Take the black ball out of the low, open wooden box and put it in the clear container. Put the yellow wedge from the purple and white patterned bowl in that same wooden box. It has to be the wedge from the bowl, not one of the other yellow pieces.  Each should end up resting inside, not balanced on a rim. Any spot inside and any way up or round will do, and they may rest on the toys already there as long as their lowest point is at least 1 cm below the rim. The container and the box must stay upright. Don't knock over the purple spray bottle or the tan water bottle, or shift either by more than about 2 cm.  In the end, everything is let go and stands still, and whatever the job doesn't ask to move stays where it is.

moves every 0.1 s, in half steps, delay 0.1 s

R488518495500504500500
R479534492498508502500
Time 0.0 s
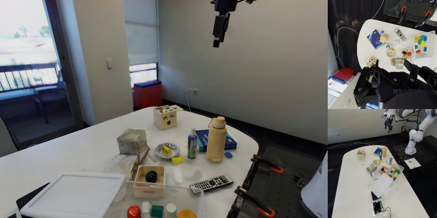C522 R554503420498597522454519413088e631441313

R461558487498514502500
R447574484496518504500
R441580481496520504500
R439582481496520504500
R439582481496522504500
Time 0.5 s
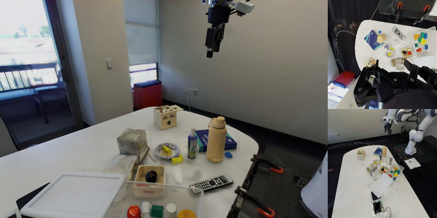C522 R548514418500598520448517416088e628441315

R439582481496522504500
R455560486498518504500
R455560486498518506500
R453562484498518506500
R445570482496520506500
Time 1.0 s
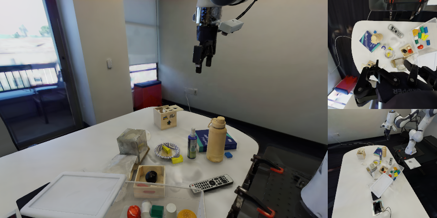C522 R539527415502598518439515422088e622439320

R455556484496516504500
R453562484496518504495
R449566484496520506495
R445574482496522506500
R455558484498516504500
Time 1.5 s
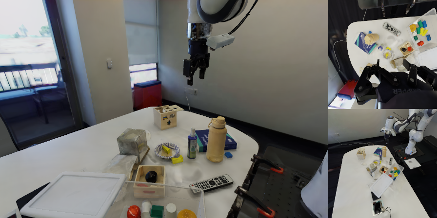C522 R531539413502599516432513428083e615439324

R453562484498516504500
R451564484496518504500
R445574482496522506500
R455558484496518504500
R453562484496518504500
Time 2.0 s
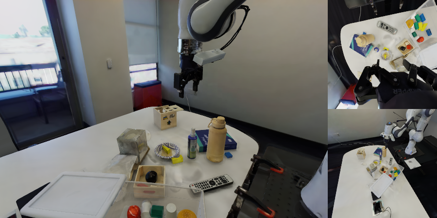C522 R524551410502599514425511435083e607439330

R449564486496520504500
R441570485496522506500
R449556488496516504500
R447560488496518504500
R443564490496520504500
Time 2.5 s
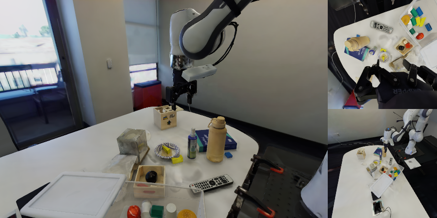C522 R517564407502599511419508442083e599441336

R437570487496522504500
R447556490496516504500
R445560490496518504495
R443564490496520504495
R437572487496522504500
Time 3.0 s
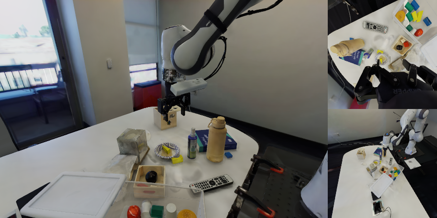C522 R509575404502600509414506450080e590444343

R449558490496516504500
R445562490496518502500
R443566490496520504500
R437574487496522504500
R447558490496518504500
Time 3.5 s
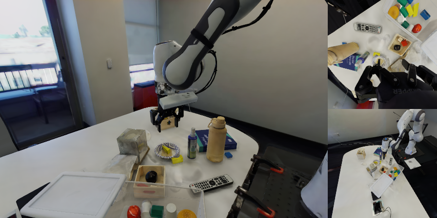C522 R502587401502600507409504459078e581450348

R447564490496518504500
R443566490496520504500
R439574489494522504500
R449560490496518502500
R446566492496518502500
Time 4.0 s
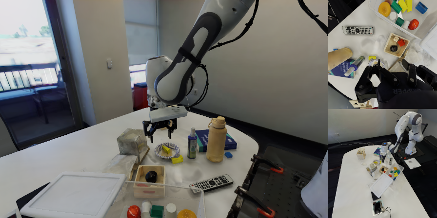C522 R493600398501600504405502469078e571458353

R446568492496518504500
R444568492496520504500
R452560494496518504500
R458554497498516502500
R462546499498514502500
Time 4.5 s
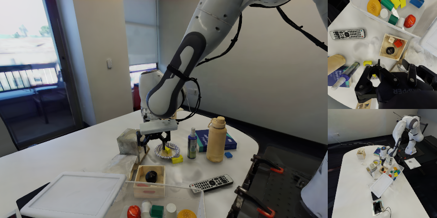C522 R487611396500600501403501476078e563465356

R468540500498514502500
R472532502500512502500
R476528502500510502500
R482518503500508502500
R486516505500508502500
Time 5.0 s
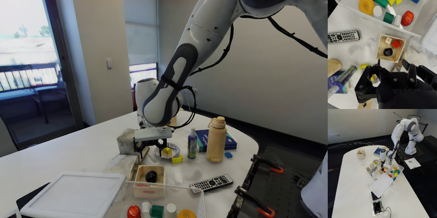C522 R483618395500600500402500481078e559471358

R490516505500506500500
R490518505
R492520505
R492516505
R492512505
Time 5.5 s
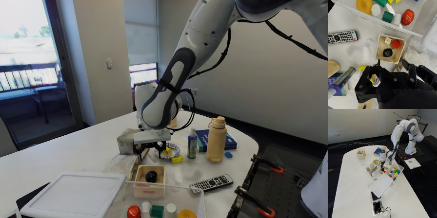C522 R482620395500600500402500482078e557473359

R492506505
R492502503
R494500504
R494500504
R496502504
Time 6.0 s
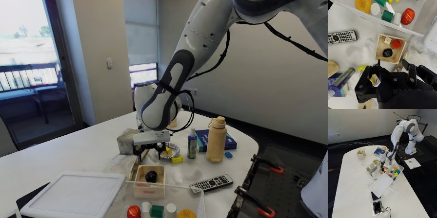C522 R482621395500600500402500483078e557474359

R496502502
hold
hold
hold
hold
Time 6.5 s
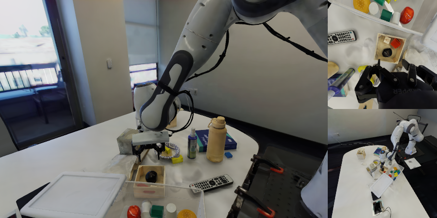C522 R481621395500600500401500484078e556474358

hold
R502512500
R500526500
R500552502
R500572502
R498588502
R496590502
R494574504
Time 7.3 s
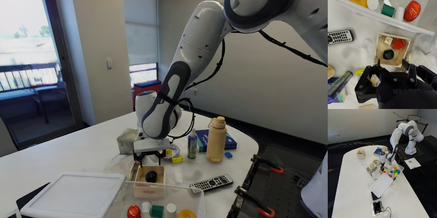C522 R482631395500600500401500484078e553480360

R492562503
R492548503
R492538503
R494532504
R496524502
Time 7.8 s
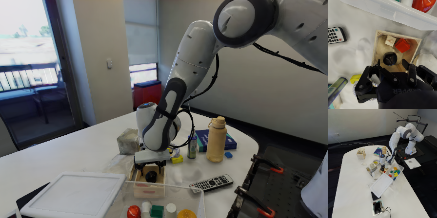C522 R482642395500600500401500484078e549489362

R496522502
R498520502
R498520500
R498518500
R498514500
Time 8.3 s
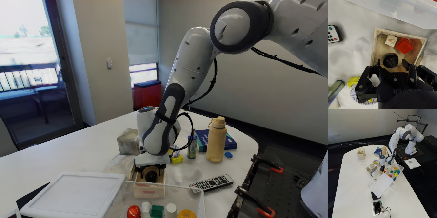C522 R481646395500600500401500484078e548492363

R498512500
R498508500
R498504500
hold
hold
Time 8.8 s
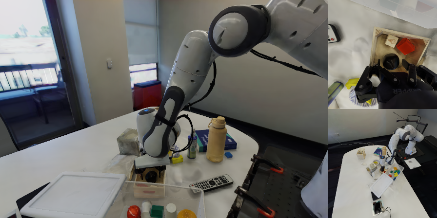C522 R481648395500600500401500484078e547494363

hold
hold
R500502500500500500460
R500502500500500500460
R500500500500500500460
R500500500500500500460
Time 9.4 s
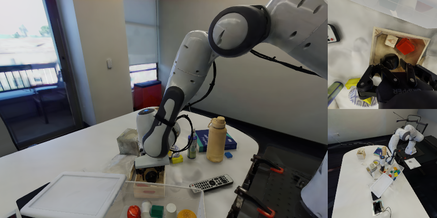C522 R481648395500600500401500484061e547494363

R500500500500500500460
R500500500500500500460
R500500500500500500460
R500500500500500500460
hold
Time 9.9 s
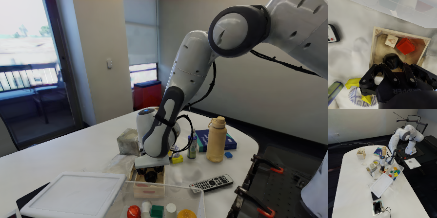C522 R481648395500600500401500484049e547493362

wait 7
R500480500
R500458500
R500416500
R502376498
R511342485498496498490
R520322469498494496490
R529360466496494496490
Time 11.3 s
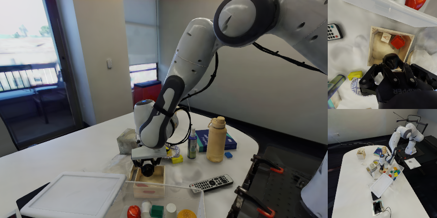C522 R477636397498600502401498484049e549486361

R533370436496494496490
R537380415496492496490
R536404394496492496490
R533418384496494496490
R533434384496496496490
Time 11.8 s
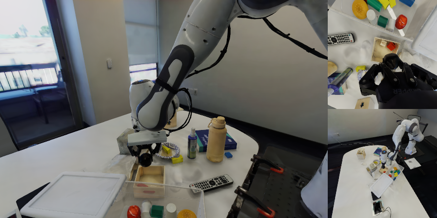C522 R477616388498600502402498480049e556470353

R533452414
R532468418
R530476418498498498490
R527482406
R522482423
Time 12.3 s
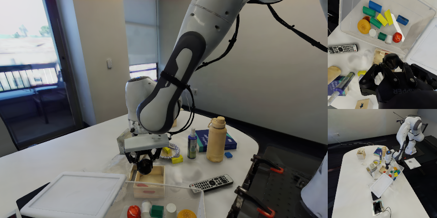C522 R479611370499600500403499478049e559464345

R520490421
R518498421500498500490
R519508413
R517504431
R515520437500496500490
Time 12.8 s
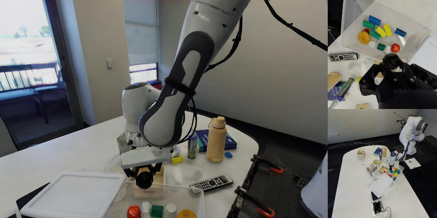C522 R480613356500600500403500477049e558463340

R512538443
R511556441502496502490
R508548454
R507560464
R506568478502496500490
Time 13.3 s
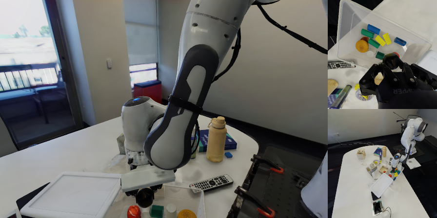C522 R481621345499600500403499475049e554467337

R503580486
R498564494
R494564498
R492558501
R490554503502498500490
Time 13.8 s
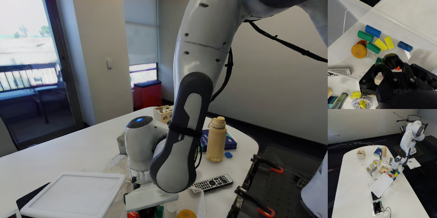C522 R483634342500600500404500474049e547475336

R492548503
R492542501
R492530501
R492522499
R494518500
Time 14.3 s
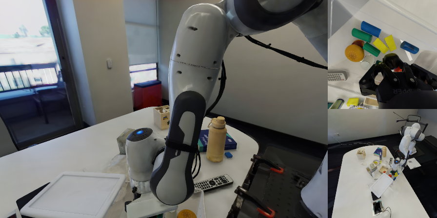C522 R483643342500600500404500473049e543482336

R494516502
R496516502
R496516502
R496514500
R496508500
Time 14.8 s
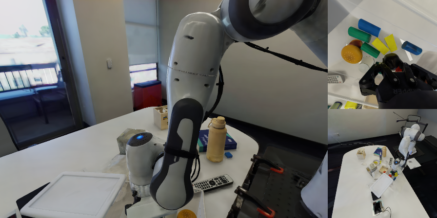C522 R483646343500600500404500473049e541485336

R496504500
R496498500
R496496500
R496496500
R498496500
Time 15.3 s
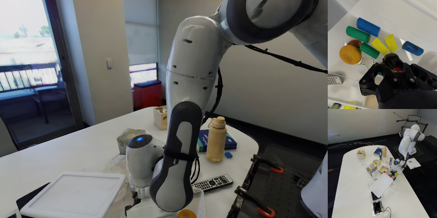C522 R482647343500600500404500473049e541486336

R498496500
hold
hold
hold
hold
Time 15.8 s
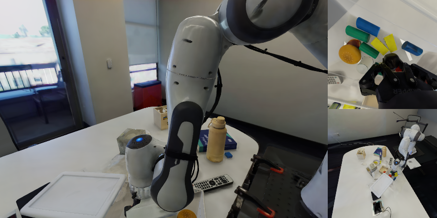C522 R482647343500600500404500473049e541486336

hold
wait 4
R502498500500498500520
R502498500500498500520
R502498500500500500520
R502498500500500500513
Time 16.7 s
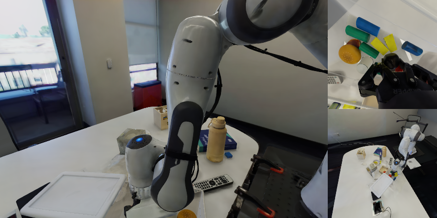C522 R482647343500600501404500472064e541486336

hold
hold
hold
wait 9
R500478500
R500460500
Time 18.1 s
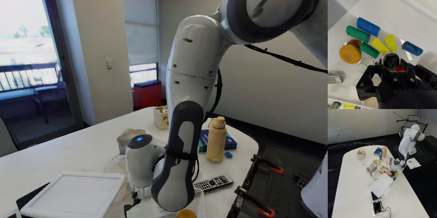C522 R482647343500600501404500472069e541485336

R500420502
R504388502
R511364517498496498500
R520350532
R529362562498494496495
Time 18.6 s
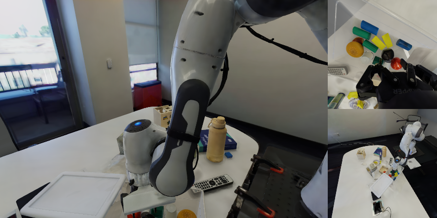C522 R480632344498600502404498472069e547475336

R535380587496492496495
R539416593496492496495
R535448593494492498500
R530470585494494498500
R524486578494494498500
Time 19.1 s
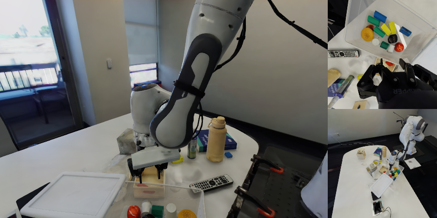C522 R485613363498600503404499471062e560462342

R520494576494492498500
R516498575494492498500
R506498551494494498500
R502498554494494498500
R499498562494494498500
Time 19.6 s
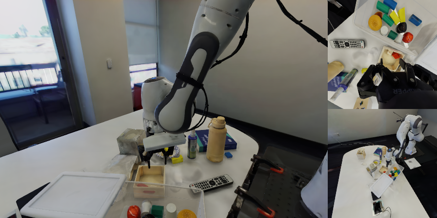C522 R491612378499600503405500469062e563461348

R500500576494494500500
R497502560494494500500
R497506566494494500494
R497510568494494500494
R496512578494494500495
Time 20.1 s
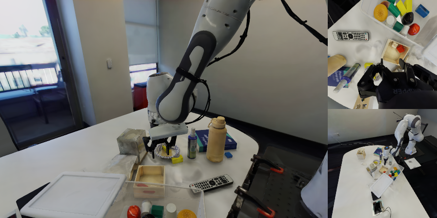C522 R494610391499600503405500468058e566461353

R493514560494494500500
R493516566494494498500
R494516572494494498500
R496514584494494500500
R491516565494494500500
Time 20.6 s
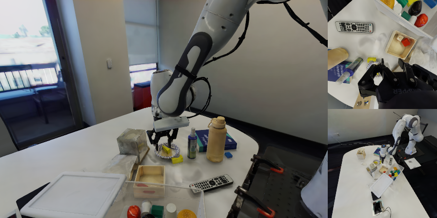C522 R497610405499600503406500466056e567463358

R494516572494494500500
R494518576494494500500
R495516586494494500500
R491516567494494500500
R492518572494494500495
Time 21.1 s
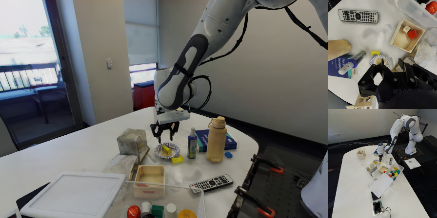C522 R500610418499600503406500465056e568465364

R494520576494494500495
R497520588494494500500
R493520570494494502500
R494522576494494502500
R496524580494494502500
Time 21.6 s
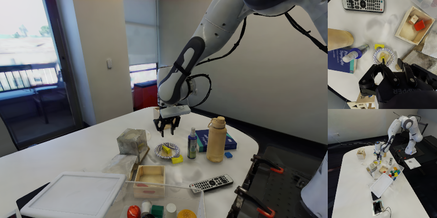C522 R502610431500600502407501464050e569469369

R494524580494494500500
R492530574494494500500
R491536565494494502500
R487550543496494502500
R484558525496496502500
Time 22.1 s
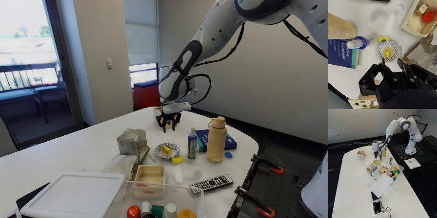C522 R505612445500600502407501462050e569474375

R483560513496496502500
R479556508496496502500
R479548510
R479542510
R479538510
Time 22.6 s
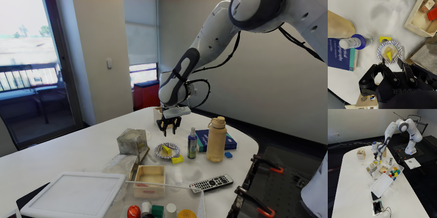C522 R505618445501600501407501462050e568479377

R479538510
R479538510
R481534511
R481530511
R481524511
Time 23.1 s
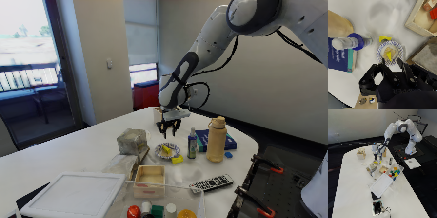C522 R505622445501600501407501462050e567481378

R481520511
R481518509
R483518509
R485518507
R488516505
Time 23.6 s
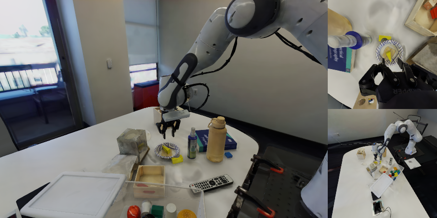C522 R504623446500600500408500461050e567482379

R492510503
R496502500
hold
R500494498
R502494498
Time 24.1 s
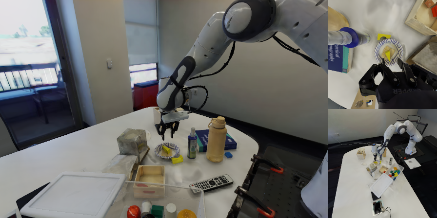C522 R502625446499600500408499461050e566485380

R504494496
R504496496
R504496496
R504496496
R504496496
R504496496
R504512496
R504528498
R502558498
R500582502
R496582506
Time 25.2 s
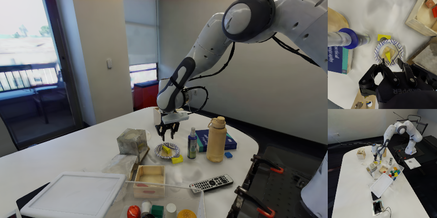C522 R503628445500600499408499461050e565487381

R493582510
R489574513
R489564517
R487558517
R489548515
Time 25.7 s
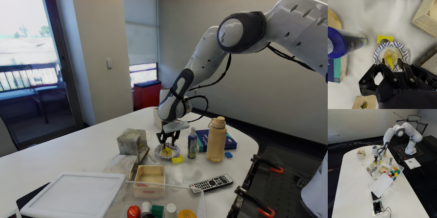C522 R504639444500600499408499461050e563494383

R489542515
R489538513
R489536513
R491536513
R491532511
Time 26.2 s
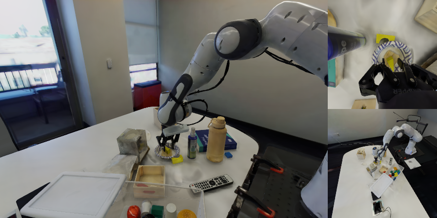C522 R503644445500600499408499461050e562498384

R491530511
R491526511
R491524511
R493520512
R493520512
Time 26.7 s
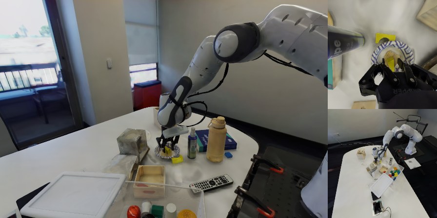C522 R503646445500600499408499461050e562500384

R493518510
R493518510
R493516508
R496512506502502500460
R498508504500502500460
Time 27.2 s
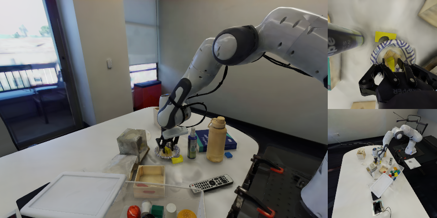C522 R502648446499600500408499461049e561502384

R500502502500502500460
R500498500500502500462
R502496500500502500472
R502496498500502500477
R502496498500502500477
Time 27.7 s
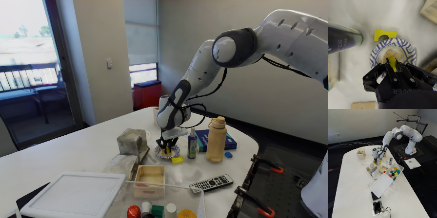C522 R502649446499600500408499461023e561503384

R502496498500502500477
R502496498
R502496498
R502496498
R502496498
R502496498
R502496498
R502496498
R502496496
R502496496
R502496496
R502498496
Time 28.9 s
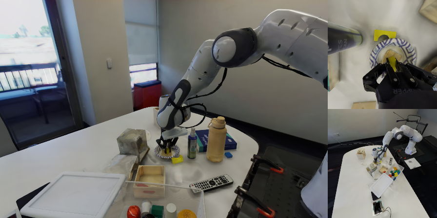C522 R502648447499600500408499462023e561503384

hold
hold
R500482500
R500462500
R498428496
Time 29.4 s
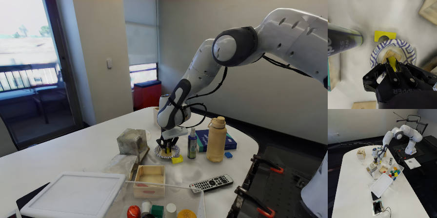C522 R502648446499600500408499462023e561501384

R499402490
R489392459
R482394426
R475418402496498496490
R472442390494498496490
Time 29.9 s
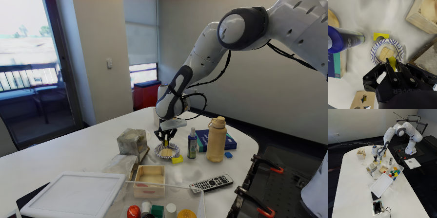C522 R498630442498600502408499462023e562489379

R476462394496500496490
R478476400
R477482406
R475486414
R470490415
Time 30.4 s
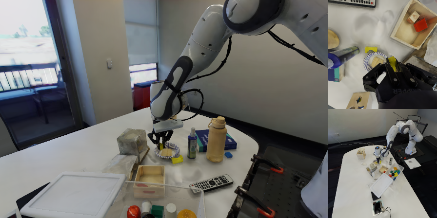C522 R493625424499600500408500462023e560480370

R468494415
R468496417
R466506419
R466514421
R466520425
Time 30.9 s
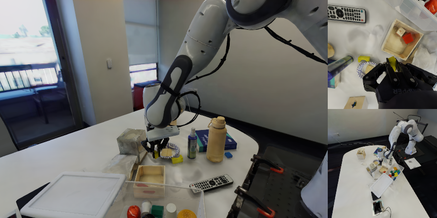C522 R487625406500600500408500462023e556477363

R469540433
R470558444
R471570458
R476582478
R480582494
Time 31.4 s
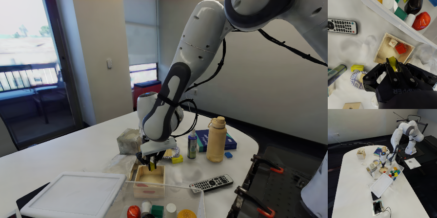C522 R484631392500600500408500462023e552479358

R479576506
R477566514
R473556514
R473546512
R473540510
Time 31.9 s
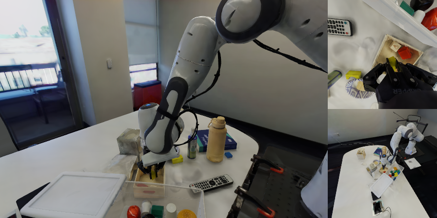C522 R484641391500600500408500462023e548486359

R473538510
R475538508
R475538508
R477540508
R477534508
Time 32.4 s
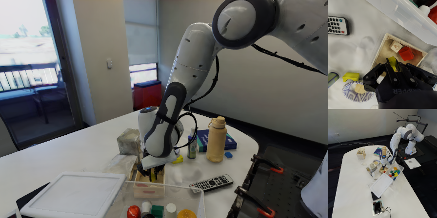C522 R484645391500600500408500462023e547489359

R477528508
R477522508
R477520508
R481516507
R486512505
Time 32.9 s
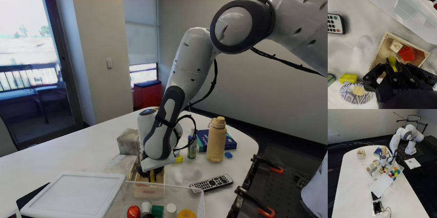C522 R482647392500600500407500462023e546492360

R492508503
hold
hold
R504496500
R506494498
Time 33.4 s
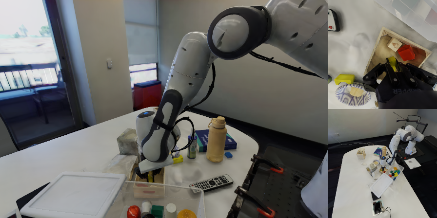C522 R480649393499600501407499462023e545494360

R506496496
R506496496
R506496496
R506494496
R504494496
R504494498
R504494498
R504494498498498500517
R502494498498498500517
R502496498498498500517
R502496498498500500510
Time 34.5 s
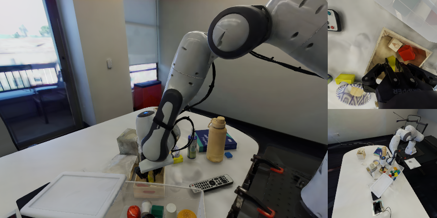C522 R481649393500600501408500461039e545494360

hold
hold
hold
hold
hold
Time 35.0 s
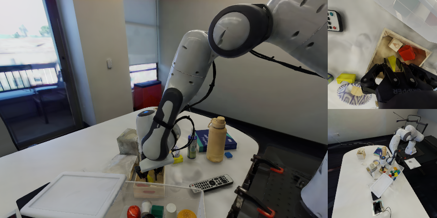C522 R481648393500600500408500462040e545493360

R496502498
hold
R498486500
R498468500
R500434502
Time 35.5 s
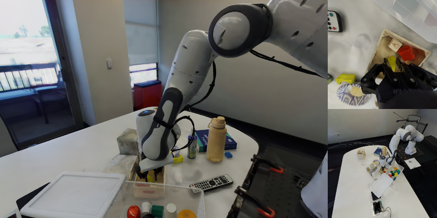C522 R481648392500600500408500462040e546492360

R502404500
R504378498500500500513
R506362496500500500513
R510358495500500500533
R513360493500500500524
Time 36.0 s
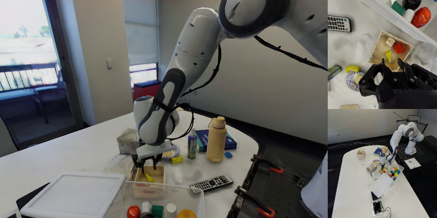C522 R479631393499600500408499461053e551481358

R515382493500500500535
R513404493500500500527
R512442495500500500518
R508474495500500500508
R506494496
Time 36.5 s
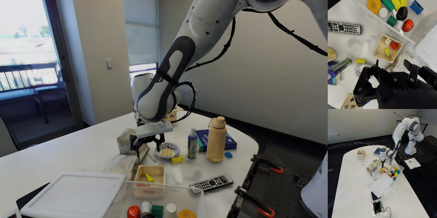C522 R480611393499600500408499461088e559468353

R502504498
R498506500
R496502502
R494502504
R494502504
R494502504
R494502504
R494502504
R494502504
R496502504
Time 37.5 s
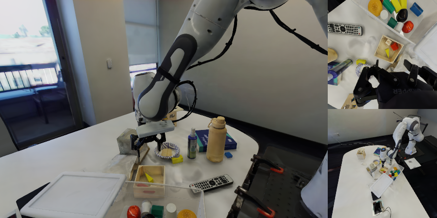C522 R481611392500600500408499461088e559467353

R496502502
R498502502
R498504502
hold
hold
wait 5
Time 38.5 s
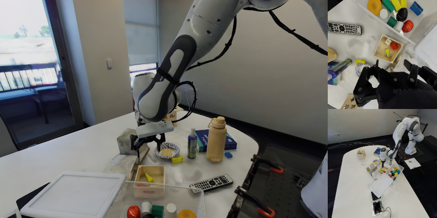C522 R481611392499600500408499461088e559467353

hold
hold
hold
hold
hold
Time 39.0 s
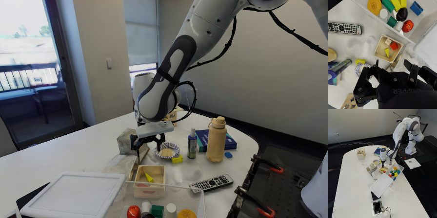C522 R481611392499600500408499461088e559467353

done
